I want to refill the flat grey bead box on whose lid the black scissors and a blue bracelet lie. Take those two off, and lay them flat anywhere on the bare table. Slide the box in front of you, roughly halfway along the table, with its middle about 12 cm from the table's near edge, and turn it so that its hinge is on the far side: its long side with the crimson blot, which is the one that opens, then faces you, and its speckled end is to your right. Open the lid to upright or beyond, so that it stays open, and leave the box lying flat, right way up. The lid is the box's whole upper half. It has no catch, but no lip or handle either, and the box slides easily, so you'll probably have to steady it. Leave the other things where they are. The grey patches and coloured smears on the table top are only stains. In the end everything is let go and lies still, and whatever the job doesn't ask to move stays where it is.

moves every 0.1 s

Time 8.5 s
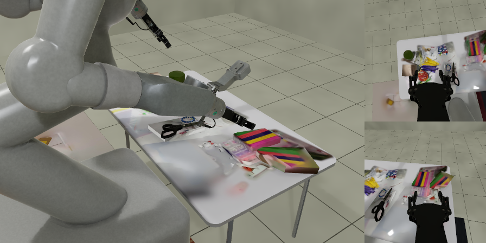C532 R544640473561558554565503424070e446569393 L482617570552581526544500410069e371568537

R493504508498501503500
R487508516497503505500
R478511530496505508491
R472515536494506510491
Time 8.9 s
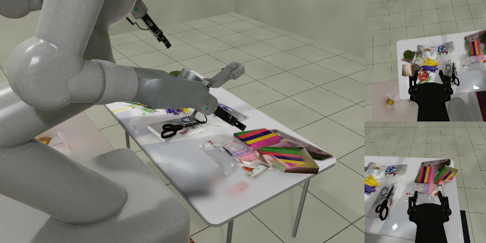C532 R537646479558567546561503420065e444571400 L482617570552581526544500410069e371568537

R468516544494506512487e501510532
R465519546493507513492e505510536
R465519548492506513488
R464519550493506513492
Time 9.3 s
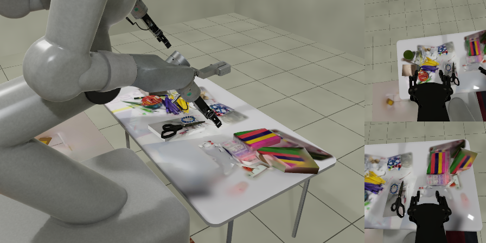C532 R523654495548582531551503414051e445574416 L482617570552581526544500410069e371568537

R464519549493507513488
R463520548493507514492e537510533
R471519543493504511489
R478518537493504508493
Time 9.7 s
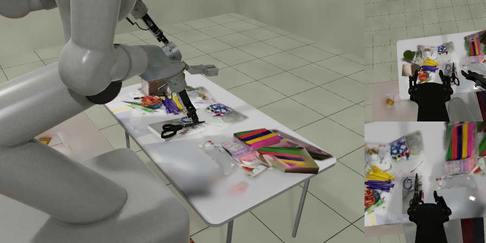C532 R509663511534592519542503409039e454577430 L482617570552581526544500410069e371568537

R483516529494503507493
R490513523495502505500
R496508515497501502500
R500504509498500500500
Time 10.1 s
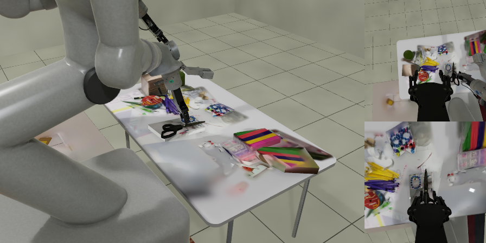C532 R502669520526596511537500407033e468576440 L482617570552581526544500410069e371568537

R500502504
R502500501
hold
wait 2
R500503500
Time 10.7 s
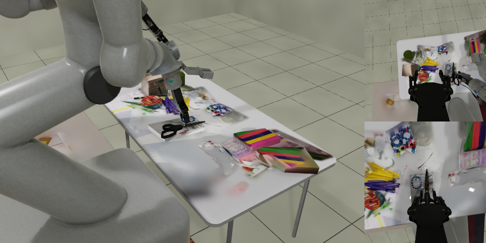C532 R502669521526596510537500407033e470576442 L482617570552581526544500410069e371568537

R500506500
R500505500
R501504500500499500500e513499499
R501506500e515499500
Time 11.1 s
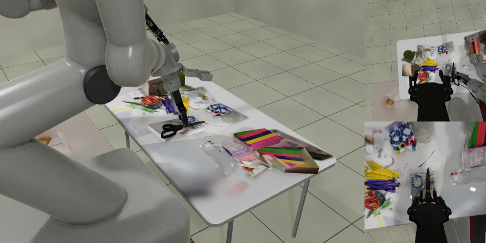C532 R501672521525596511537501407033e473576442 L482617570552581526544500410069e371568537

R506505498
R502505500500499500500
R500506500
R500505500
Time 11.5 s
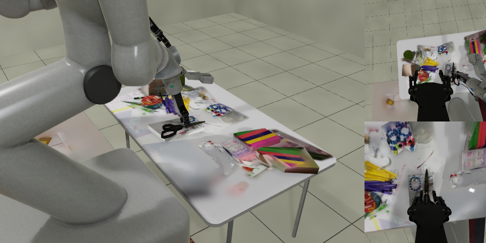C532 R502674520526596511538500408033e475575442 L482617570552581526544500410069e371568537

R500504501500499500500e512498502
R500505501e514497503
R506504498
R503503499
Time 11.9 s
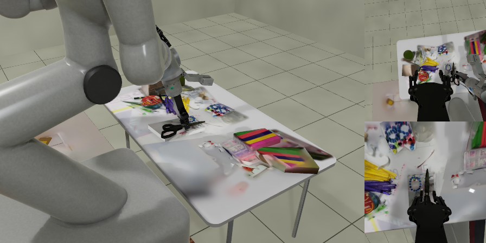C532 R502676521525596511539500408033e479575443 L482617570552581526544500410069e371568537

R501503500
R500504500
R500503501e508498503
R500503502e509497503
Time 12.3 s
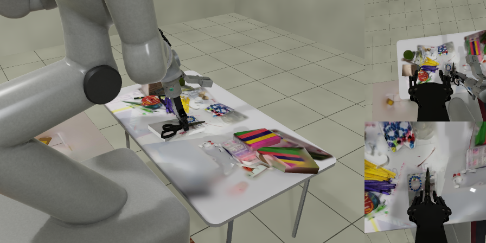C532 R501677521525596511539501408033e480574444 L482617570552581526544500410069e371568537

R504502500
R502503500
R500503500
R500500500
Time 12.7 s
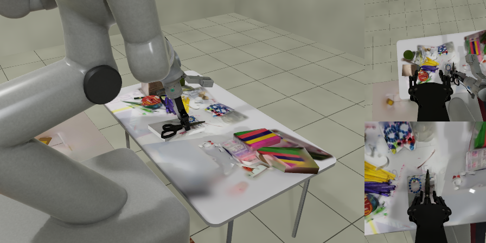C532 R502677521526596511539500408033e481574445 L482617570552581526544500410069e371568537

R500500500
hold
hold
R500500500500500500474
R500500500500500500474
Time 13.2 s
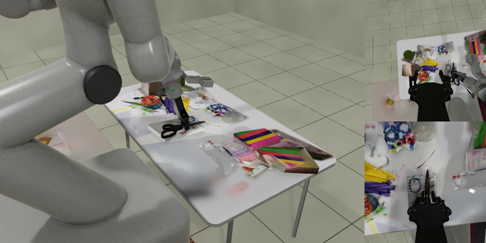C532 R502677521526596511539500408023e481574445 L482617570552581526544500410069e371568537

R500500500500500500484
R500500500500500500492
R500500500500500500492
R500500500500500500492
R500493500
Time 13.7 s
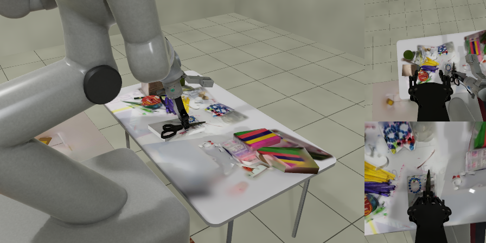C532 R503677521526596511539500408015e481574444 L482617570552581526544500410069e371568537

R500486500
R499477501
R499471500
R500482501
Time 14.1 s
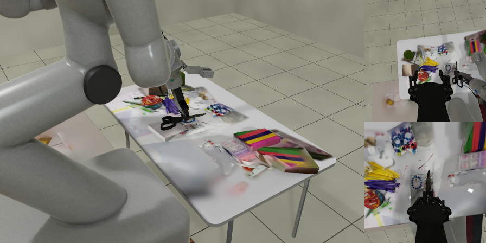C532 R502669521526596510539499408015e482575440 L482617570552581526544500410069e371568537

R500495501e506500497
Re505499499
R503499500
R502499500
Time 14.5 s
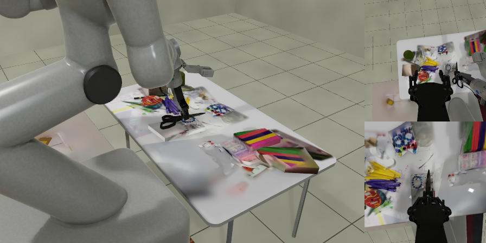C532 R502668521525596511539500408015e483575439 L482617570552581526544500410069e371568537

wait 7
R501499488500503500490 L502506496500502500500
R503497476500506500490 L505512493500503501500
R504498458500511501490 L507520489500505502500
R504497448500513501490 L511524486499507501500e506496519
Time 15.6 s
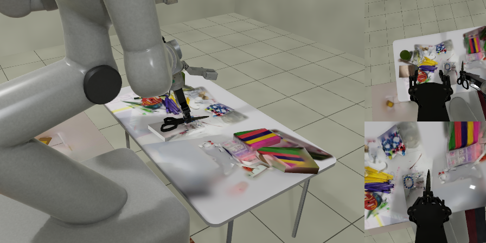C532 R504666513527596509531501405015e483577431 L484621567552582524540501408069e372568539

R509499438499515501490 L511529483499508502500e509496522
R514500436500516501490 L511530484501508503500
R523503436500517500490 L513530482500508503500
R527505438499517500490 L514530481499508502500
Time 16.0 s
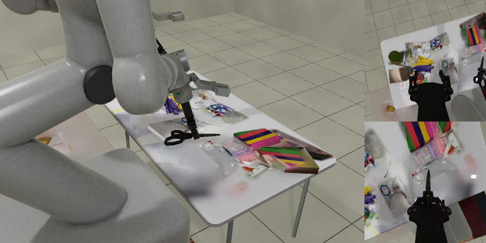C532 R512666485528596502506500400015e481576409 L489635558551584516528501404069e377568545

R530505440499517500490e491494465 L515530482500509502495
R531505441500516500490e489493468 L513531481500509502495
R524517449500512501490 L514530482499508502495
R520527456499508501490 L514531481499508502500
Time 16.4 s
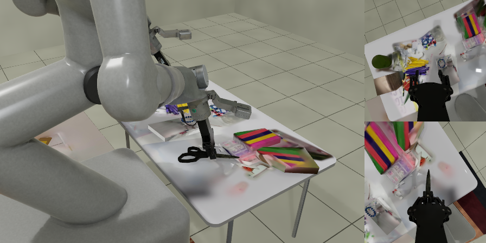C532 R524670464528596497487501401015e479574399 L494648551550586509516501401064e385570547

R511530471499504500490 L515530482500508501500
R505529483 L514530481500508502500
R500521493 L515530480499508502500
R500513497 L516528480499508502500
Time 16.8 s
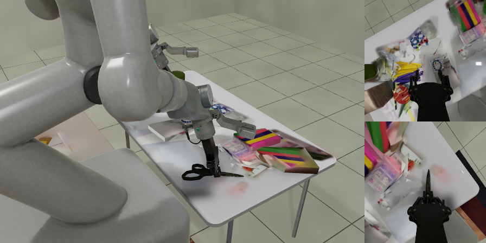C532 R526679458528596496484500401015e480574399 L499659544549587503506500400064e393572547

R500507499 L515525481500508502500
R499503500 L516520480500507501500
R499501501500500501521 L514514483500505501495
R499501501500500501521 L511511486499504501495
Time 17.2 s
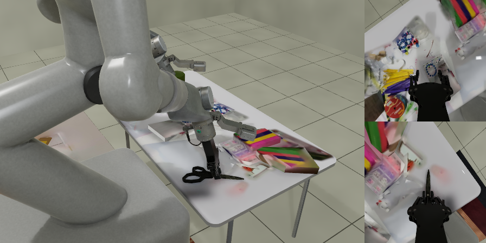C532 R527681458528596496485500401018e480574399 L504669536546589498496500400062e403574545

R499501500500501500517 L508506492499503500500
L505504495
R498488499 L503501498
R498476499 L502500498
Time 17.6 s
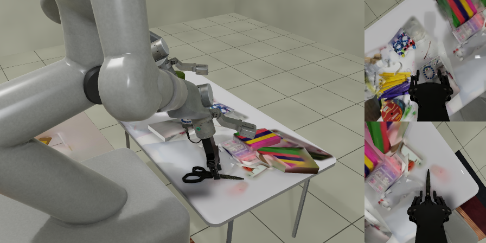C532 R527679458528596495484500401035e480574399 L506671533546589496493499400060e406575544

R500470499
R499470499
R499478499e492498492
R499487499e492500496
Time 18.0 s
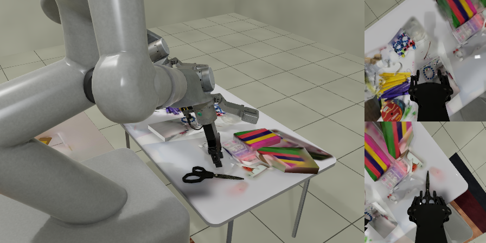C532 R527667458529596495484500401035e479572394 L506671533546589496493499400060e406575544

R497495499
hold
hold
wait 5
L499502500500501501500
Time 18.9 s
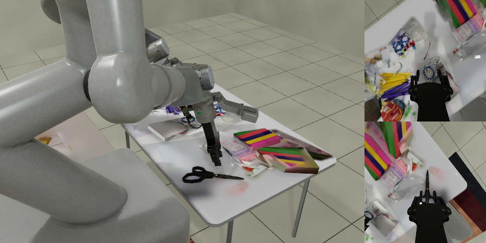C532 R526666458528596496484500401035e478572393 L506671533546589496493499400060e406575544

L498504499
L498505499
L499504498
L499504498
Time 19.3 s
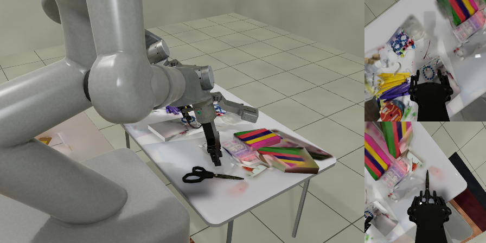C532 R526666458528596496484500401035e478572393 L506672533546589496492500400060e407575544

L499504499
L499505499
L500504500
L500504500
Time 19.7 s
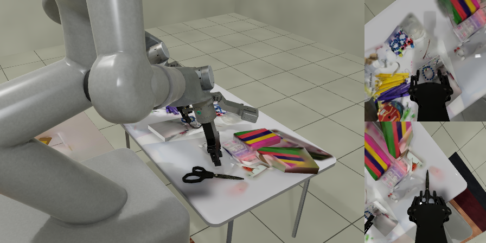C532 R526666458528596496484500401035e478572393 L506674533546589496492499400060e408575543

L500505500
L500506499
L500504499
L500503500
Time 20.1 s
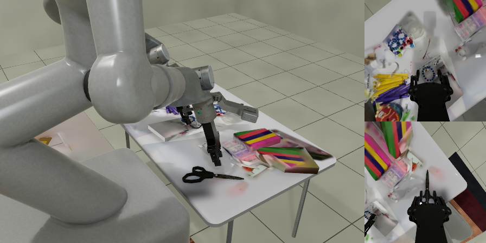C532 R526666458528596496484500401035e478572393 L506676533546589496492500400060e409575543

L500503500
L500503500
L500503500
L500503500
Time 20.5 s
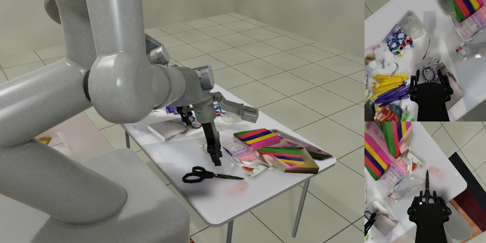C532 R526666458528596496484500401035e478572393 L506677533546589496492499400060e409575543

L499504500
L500500500
L500500500500500500500
hold
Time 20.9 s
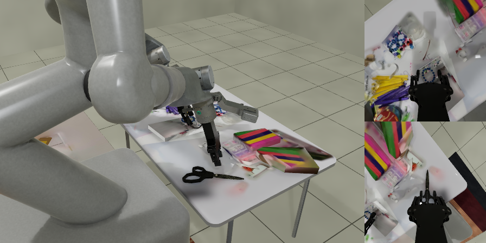C532 R526666458528596496484500401035e478572393 L507677533546588496492499400060e410575542

hold
hold
L499500500
L499500500500500500471
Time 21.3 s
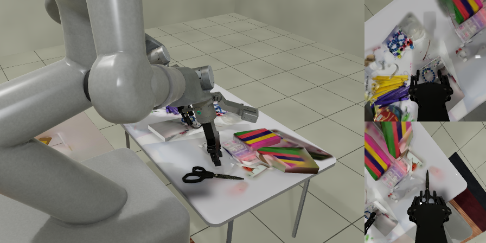C532 R526666458528596496484500401035e478572393 L507677533547588496492499400055e410575542

L499500500500500500471
L498500500500500500481
L498501499500500501490
L498501500500500501490
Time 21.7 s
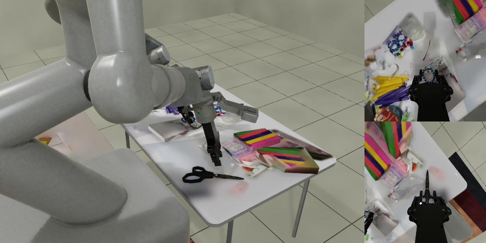C532 R526666458528596496484500401035e478572393 L507676533547588496492500400041e410575543

L499501500500500500490
L499495500
L498489500
L499480501
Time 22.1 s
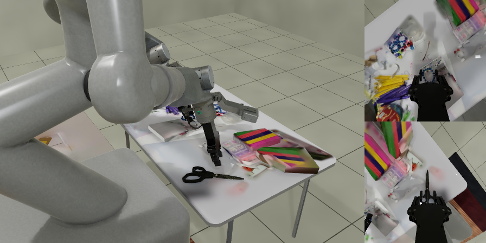C532 R526666458528596496484500401035e478572393 L507674532547588496492500400041e409575543

L499475501
L499484501
L499495501
L498500501
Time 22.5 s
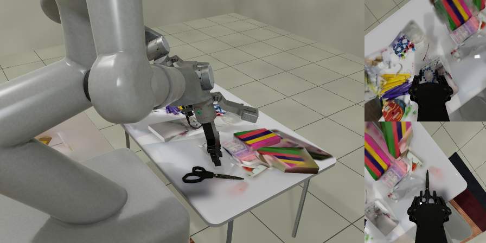C532 R526666458528596496484500401035e478572393 L507668532547588496492500400041e405574545

hold
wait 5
L488500503
L476500506
L459501510
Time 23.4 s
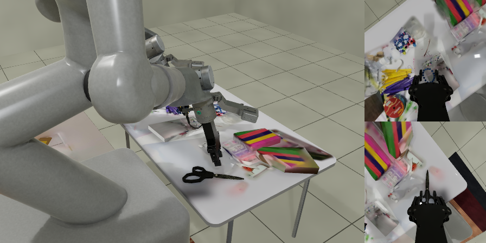C532 R526666458528596496484500401035e478572393 L501667534547588496492500400041e399573547

L450499511
L440500514
L436500514
L433501515
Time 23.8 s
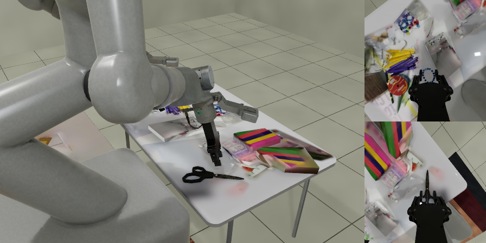C532 R526666458528596496484500401035e478572393 L478667540548588496492500400041e381566552

L433501514
L443513512
L452525510
L469529506
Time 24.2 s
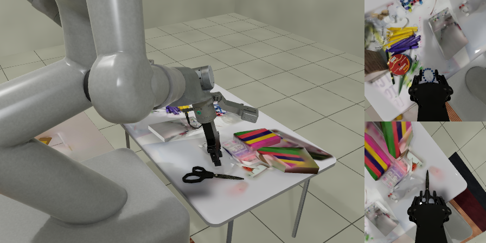C532 R526666458528596496484500401035e478572393 L457672545547588496492500400041e370559555

L482530502
L495521498
L499513499
L501505500
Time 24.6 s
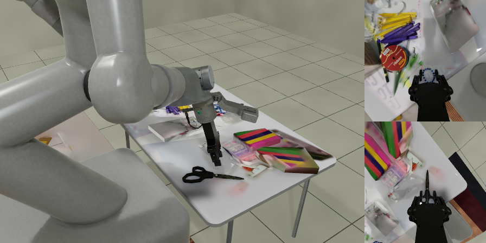C532 R526666458528596496484500401035e478572393 L454680545546589496493500400041e371561552

L501502499
L502500499499500500514
L502500499499500500514
L502500499500500500511
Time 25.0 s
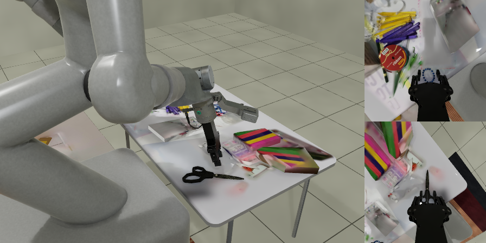C532 R526666458528596496484500401035e478572393 L454680545546589496493499400053e372561552

L502500499
L502500499
L502500499
L502500499
hold
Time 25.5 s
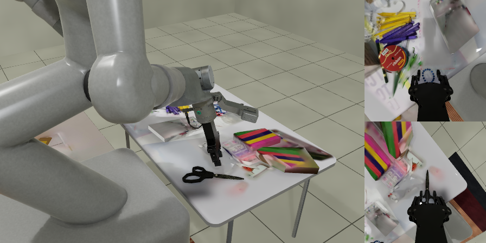C532 R526666458528596496484500401035e478572393 L454680545546589496493499400054e372561552

hold
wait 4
R496501508502495501500 L500492500498497500500
R492502515503491502500 L500485500496494501500
R486502525505486503492 L501477501494490502500
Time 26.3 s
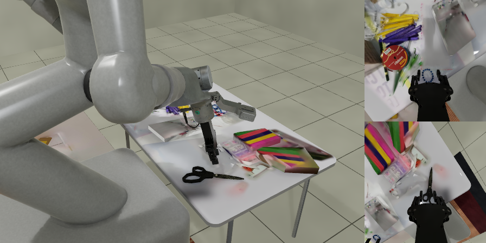C532 R524666461526596499490502401035e478572393 L455677545546589495497496400054e371560553

R483502533507482503492 L504471499492487502500
R480502537508480503488 L517476495491486502490
R479502538508478503493 L528484492491485503490
R478503539508477504490 L538491490490484502480
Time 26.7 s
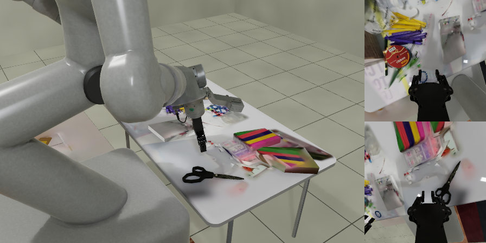C532 R515667476519597517518514403022e481572394 L460669543542590494518485403046e369560551

R479503539508478504493e509503513 L542494490490483501485
R480502540508478503490e509504516 L541499491490483501478
R477503542508478504493 L541500490490483501485
R480506537508480503493 L537504492491485502481
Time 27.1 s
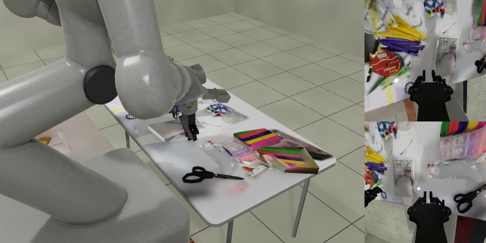C532 R505669492504594532547527416010e486573400 L475669539542590491542472414021e379570542

R484508533507481503500 L533507492491486501488
R488512524505485502500 L524510495493489501491
R494512518504489501500 L517511496495491501500
R496510510502493501496 L511508499497494501493
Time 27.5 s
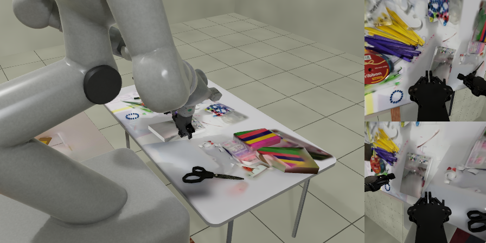C532 R499674503492591540564536432002e492574408 L485673536541590488556465425002e389576536

R499506507502495500500 L507504499498496500500
R499502504 L504502501
hold
hold
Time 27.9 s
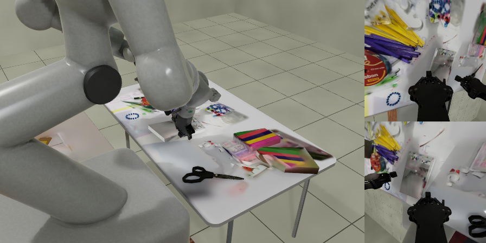C532 R498675504490591541566537434000e493573410 L487674536541590489558464427000e391576535

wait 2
R501503502 L501502501
R501506502 L501505501
R500510502499501500500 L501510500
R500512502 L501513500499501500500
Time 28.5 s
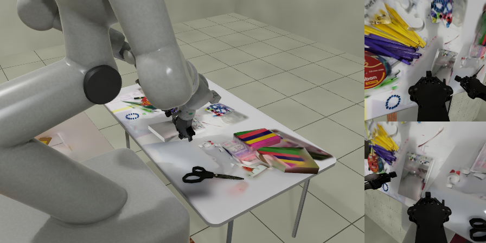C532 R499677504491591541566537434000e493574412 L487676537542590489559464427000e392576535

R499511503 L501511500
R500509502 L501508502
R500505501 L501505500
R500503501 L501503500
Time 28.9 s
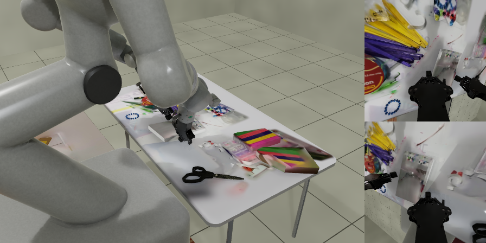C532 R499681505491591541565536434000e492574415 L487680537542590488558463427000e394577535

hold
hold
hold
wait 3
R499500502 L500501497
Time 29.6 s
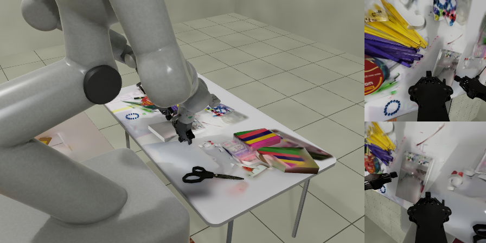C532 R499681505491591541565537434000e492574416 L488680537542590488558463427000e395577535

R498500504501500501500 L502501493
R497501505 L502501490
R498501504 L501502491
R498500503 L500502493
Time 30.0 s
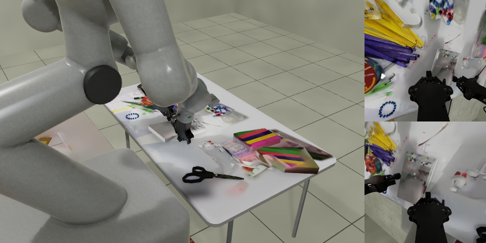C532 R498682507490590541565538434000e492575417 L489680535542590488558463427000e395577534

R499500502 L499501493
R499499502 L499501493
R498499502 L499500494
R495498501500501501500 L501500495
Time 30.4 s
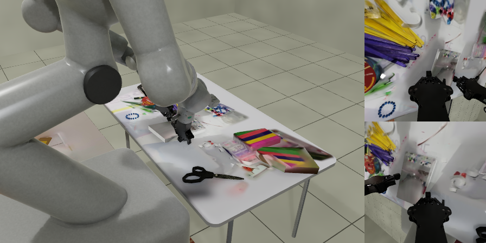C532 R498682506490591541565537434000e492575417 L489681534542590489558464427000e396577533

R492498500500501503500 L502500495498501500500
R488498499501501504500 L503500495
R488498499501501505500 L505500495497501500500
R487498499501502505500 L506500495496502500500
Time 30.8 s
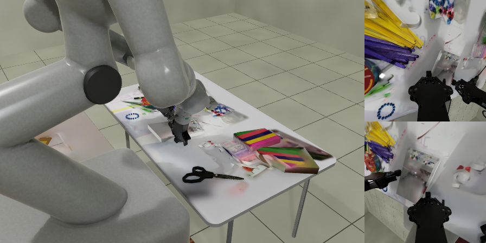C532 R494682505487590541562540432000e491575416 L490681534541590486558463427000e397577534

R487498500501502505500 L506499495497502500500
R486498500501502505500 L507499494497502500500
R486498500500502505500 L507499492496503500500
R486497502501501505500 L507499492496503500500
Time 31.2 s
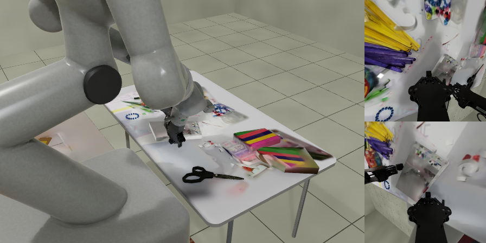C532 R490682504483590541558543431000e489575415 L492681534541590483556460427000e400577535

R486497504501501504500 L507500492497502500500
R486497504501502504500 L507500491497502500500
R486497505501502504500 L507500490496503500500
R487497506501501504500 L507500490496503500500
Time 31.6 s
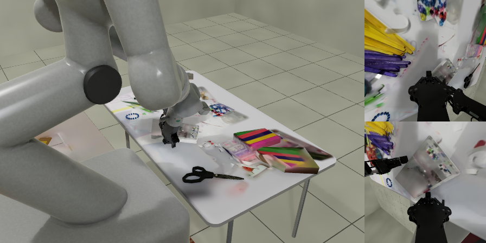C532 R484682504478589541555546430000e488576414 L496681532541588478553457427000e404577536

R488497507501501504500 L507500490497503500500
R488498507501501503500 L507500488497503500500
R489498507501501502500 L507501487497503501500
R490498509501501502500 L507501487497503501500
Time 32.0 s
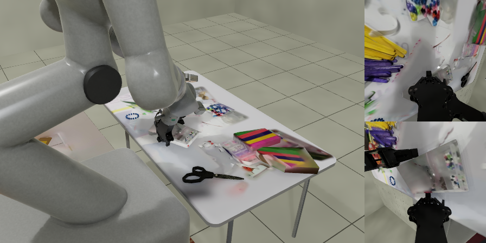C532 R480682506475587542553548430000e486576415 L499681529540588474551455427000e408577536

R490499509 L507500486497502500500
R491499509500501501500 L505501487497502500500
R493499508 L503501488497502501500
R496500506 L502501492
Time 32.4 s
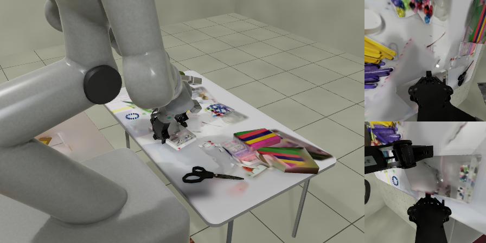C532 R476682509474587542551549430000e484577418 L502681524540587469549452427000e412577536

R497500506501501501500 L502500492
R498500505 L501501493499501500500
R499499505 L501501494
R500499505 L500501496499501500500
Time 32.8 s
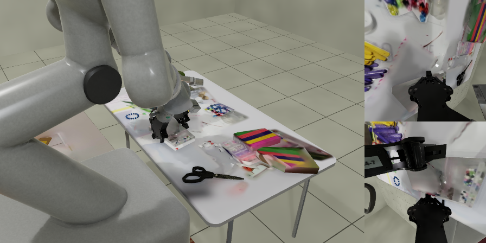C532 R475682511473586543550550430000e484577419 L503681522540586468548451427000e413577535

R500499505 L500501495
R501499505 L498502494499501501500
R501499505 L499502493
R501499504 L498501495
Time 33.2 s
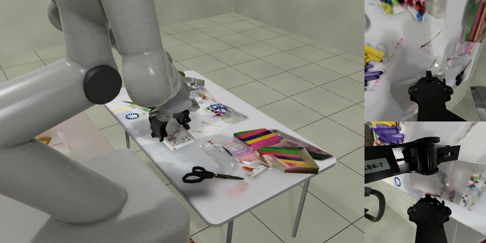C532 R474682512473586543550550430000e483577421 L504681520540586467548450428000e414577535

R502500502 L497501497
R503500501 L496502498
R503499501 L496502498
R503499501 L496502498
R503499501 L496502498
R503499501 L496502498
R503499501 L496502498
R503499501 L496501498
R503499501 L496501498
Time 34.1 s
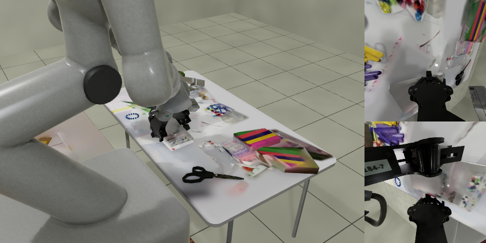C532 R474682512473586543550550430000e483577421 L504681520540586467547450428000e414577535

R503499502 L497502499
R503499502 L497502500
R503499502 L497502500
R500496501499502501514 L497502500
R496493501498504503509 L497501500
R493490503496510508526 L497501500
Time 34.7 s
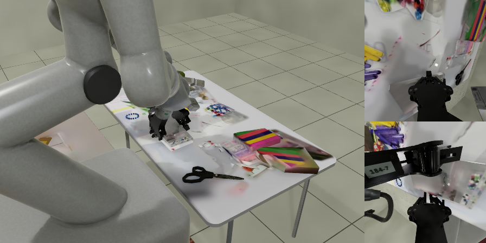C532 R473680512472587541545550426012e482577421 L503681519539586466547450428000e414577535

R492489505493515511519 L498501500
R493490510493516513534
R493492512493516514523
R496497512493513511535
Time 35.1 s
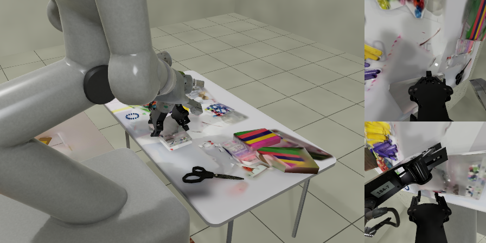C532 R472676516466586539518546413051e478578425 L503681519539586466547450428000e414577534

R497499513495510509524
R500501509498505505514e507498512
R501502504e510498505
R503503500
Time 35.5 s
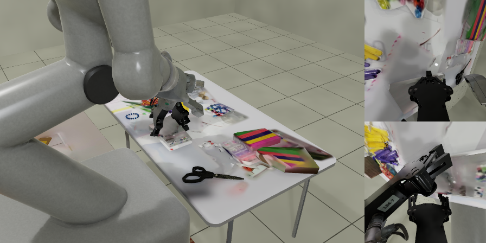C532 R472676520464585539510545411069e479578429 L503681519539586466548450428000e414577534

R503503500
R503502501
R505501502
R505500502
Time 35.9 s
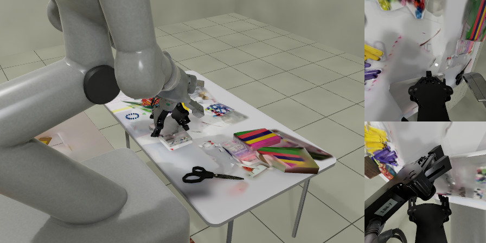C532 R473677520463585538510544411069e480577430 L503681519539586467548450428000e414577534

R505500502e510498501
R504500502e509498500
R505500501
R505500501
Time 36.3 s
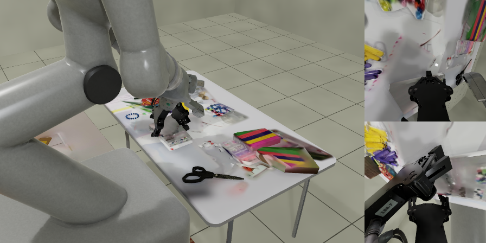C532 R473677520463585538510544411069e482577430 L503681520539586467548450428000e414577535

R505500501
R504500501
R504500501
R504500501
R504500501
R505498501500502499500
R505497501
R505495502501502499500
R505493502502501498500
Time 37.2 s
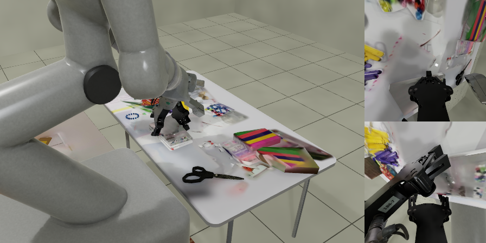C532 R473676520464585538509544411069e481577429 L503681520539586467548450428000e414577535

R503492501507500490500
R502491500511499483500
R498492497515495478500e497500462 L496502498
R497492497517491475500e500498464 L497502498
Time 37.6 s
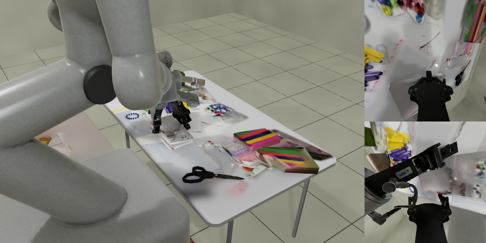C532 R473672520483584552527555421070e479578417 L504680521540586467548450428000e414577535

R497494494515487475500 L497502497
R496496494513486476500 L496503497
R495498494510486479500 L497503498
R494498494507486482500 L498503499
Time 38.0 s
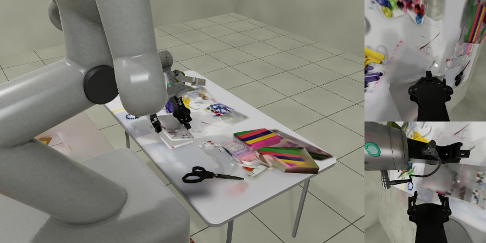C532 R472671519498577564556554438070e480577409 L505680521540586467548450428000e415577535

R495497496504490488500 L500503500
R497495498502493493500 L501503501
R499494499501496497500 L501502501
R500495500 L501502501
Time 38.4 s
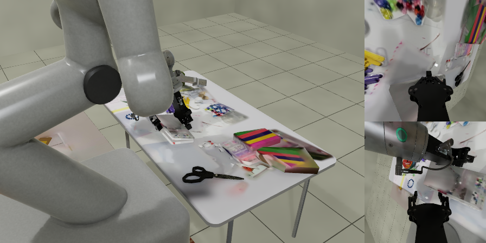C532 R472668518500574567569549447070e483576407 L506681521539586467548450428000e417577535

R500498500 Le504498505
Le503498505
L498501501
L499501502
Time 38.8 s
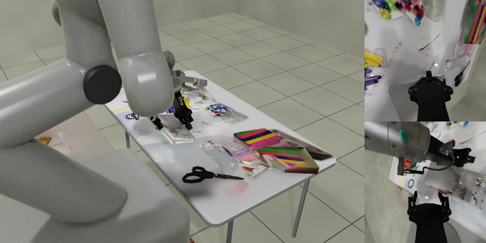C532 R472668518500574567569549447070e483576407 L506681521539586466548450428000e417576536

L499501502
L499501502
L499501502
L499501502
L499500501
L499499501
L499498501
L500497501
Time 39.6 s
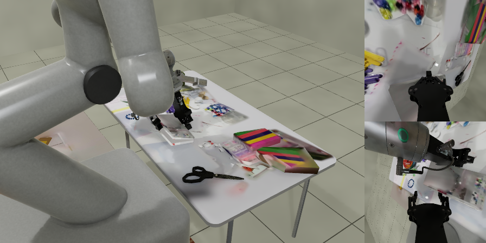C532 R472668518500574567569549447070e483576407 L505681521538586467548451427000e417576537

L500495501
L501493501
L502484505499500499514
L503476509499500499508
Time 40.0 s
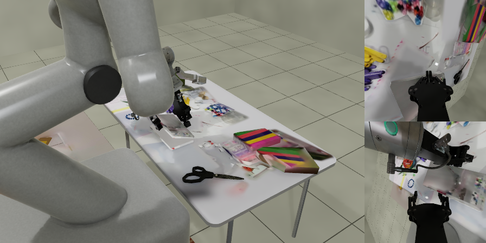C532 R472668518500574567569549447070e483576407 L504677522537586466548451427005e413576538

L494473524500500499513
L484472534500500498507
L474477546501499499517
L470480549500499499514
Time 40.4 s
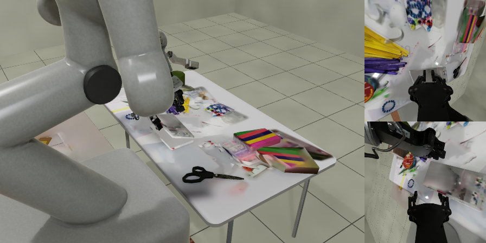C532 R472668518500574567569549447070e483576407 L496667536538586466548450427021e402574545

L470480551500500499521
L469480553501500499514
L472481548500500499518
L474483543500500499511
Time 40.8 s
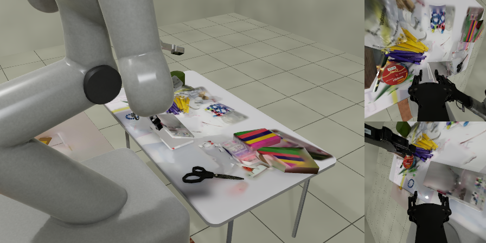C532 R472668518500574567569549447070e483576407 L483661555538586465547450427044e392567556

L482486534501499499512e485480524
L486488527501499499507e489481521
L492491518501501499506
L498492512
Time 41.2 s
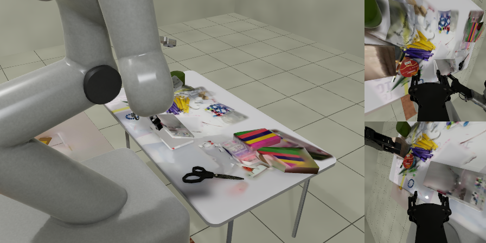C532 R472668518500574567569549447070e483576407 L476658564538586466548450428053e387561562

L502495505
L503497503
L504497501
L505497501
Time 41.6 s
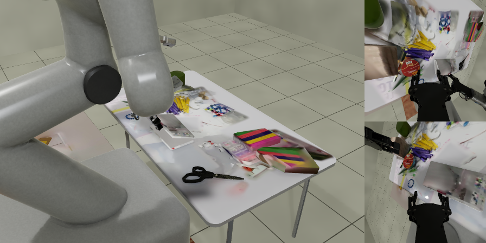C532 R472668518500574567569549447070e483576407 L476657565538586466548450427054e387561563

L505497501
L505497501
L505497500
L505497500
L503497500
L503497499
L503498499
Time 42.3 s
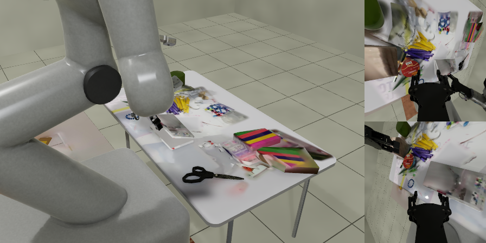C532 R472668518500574567569549447070e483576407 L476657565538586466547450427054e387561563

L503498500
L503498500
L502498500
L502499500
L503499500
L503498500
L503498500
L503498500
L503498500
L503498500
L503498500
L503498500
L502499500
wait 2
R500496503
R500492505500499500500
R505486507
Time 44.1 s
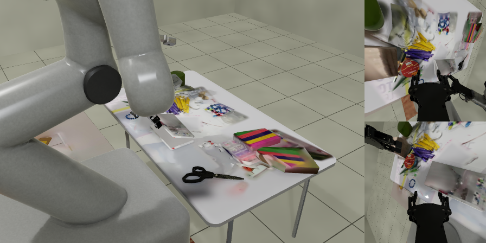C532 R471666519499574567570549448070e483576407 L476657565538586466547450427054e387561563

R511482507
R515480509
R516480510500500501500
R520480512499500502500
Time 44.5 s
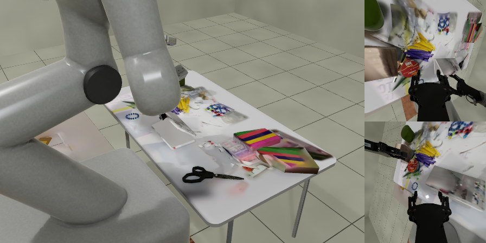C532 R475660521498574567569549448070e486575406 L477656565539586466547450427054e387561563

R523480513498501502500
R526482515498501503500
R526484516498500504500
R528487518498500504500
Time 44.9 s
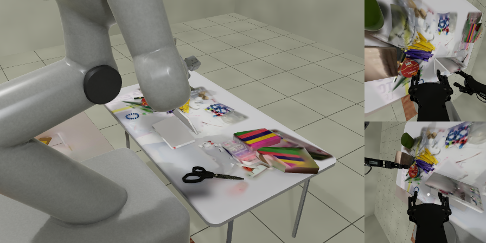C532 R483653526493577564567551446070e491574410 L477656565539586466547450427054e387561563

R528490517498501504500e507500517
R526494516498501503500e505500517
R521497514499501503500
R517499511499500502500
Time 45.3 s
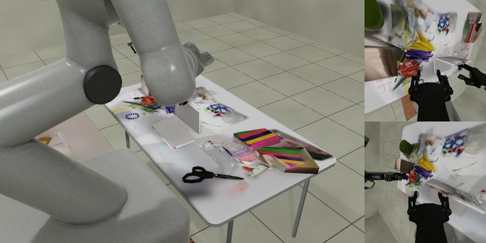C532 R493651532489578561563553443070e494574416 L477656565539586466547450427054e387561563

R513500508
R508499506
R505500504
R503500503
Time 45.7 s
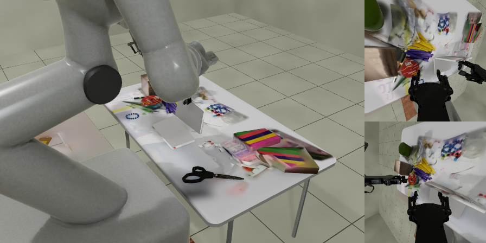C532 R496651534489579561563553443070e495573419 L477656565539586466547450427054e387561563

R502499502
hold
hold
hold
R498496495 L500500500500500500515
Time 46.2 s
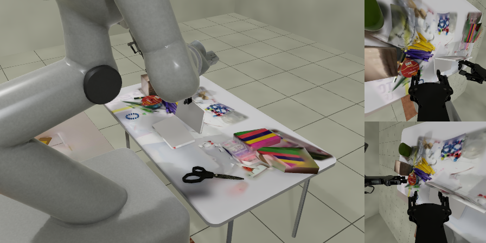C532 R496651534489579561563553443070e496573418 L477656565539586466547450427057e387561563

R496493488 L500500500500500500515
R494491477 L500500500500500500510
R495489471
R498487465
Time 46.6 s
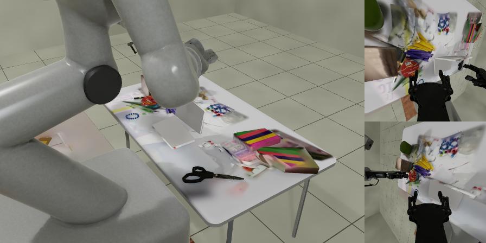C532 R495646525489578561563553444070e496572409 L477656565539586466547450427068e387560563

R500485463 Le501495506
R502486464 Le501494507
R502488467 L497501503
R502491474 L498500502
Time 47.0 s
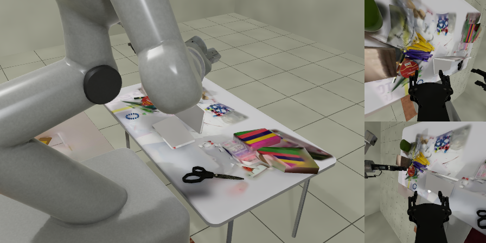C532 R496641514489578561563553444070e496568397 L477656565539585466547449427068e388559565

R502493480 L498501501
R501495487 L498501501
R500498491e496498492 L498501501
R499499496e495500496 L498501501
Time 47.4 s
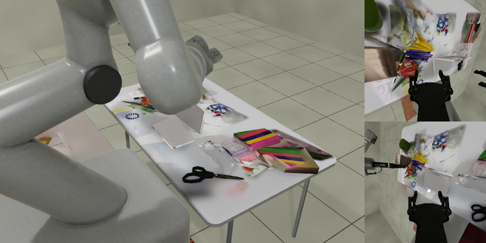C532 R496639508489579561563553443070e496566391 L477656565539585466547449427068e388559565

R499500498 L498501501e500496504
L498501501e500496504
L498501502
hold
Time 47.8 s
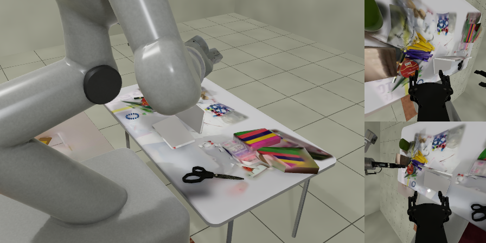C532 R496639507489579561563553443070e496566391 L477656565539586466547450427068e388558566

hold
hold
hold
hold
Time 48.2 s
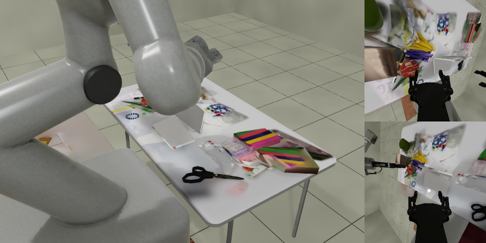C532 R496639507489579561563553443070e496566391 L477656565539586466547450427068e388558566

hold
hold
hold
hold
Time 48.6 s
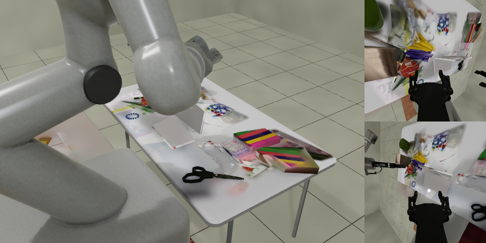C532 R496639507489579561563553443070e496566391 L477656565539586466547450427068e388558566

hold
hold
hold
hold
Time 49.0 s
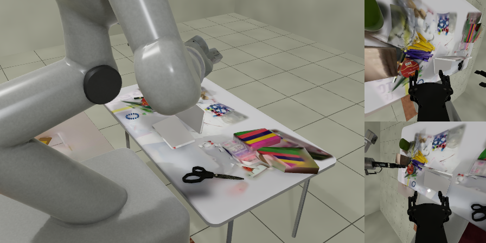C532 R496639507489579561563553443070e496566391 L477656565539586466547450427068e388558566

done
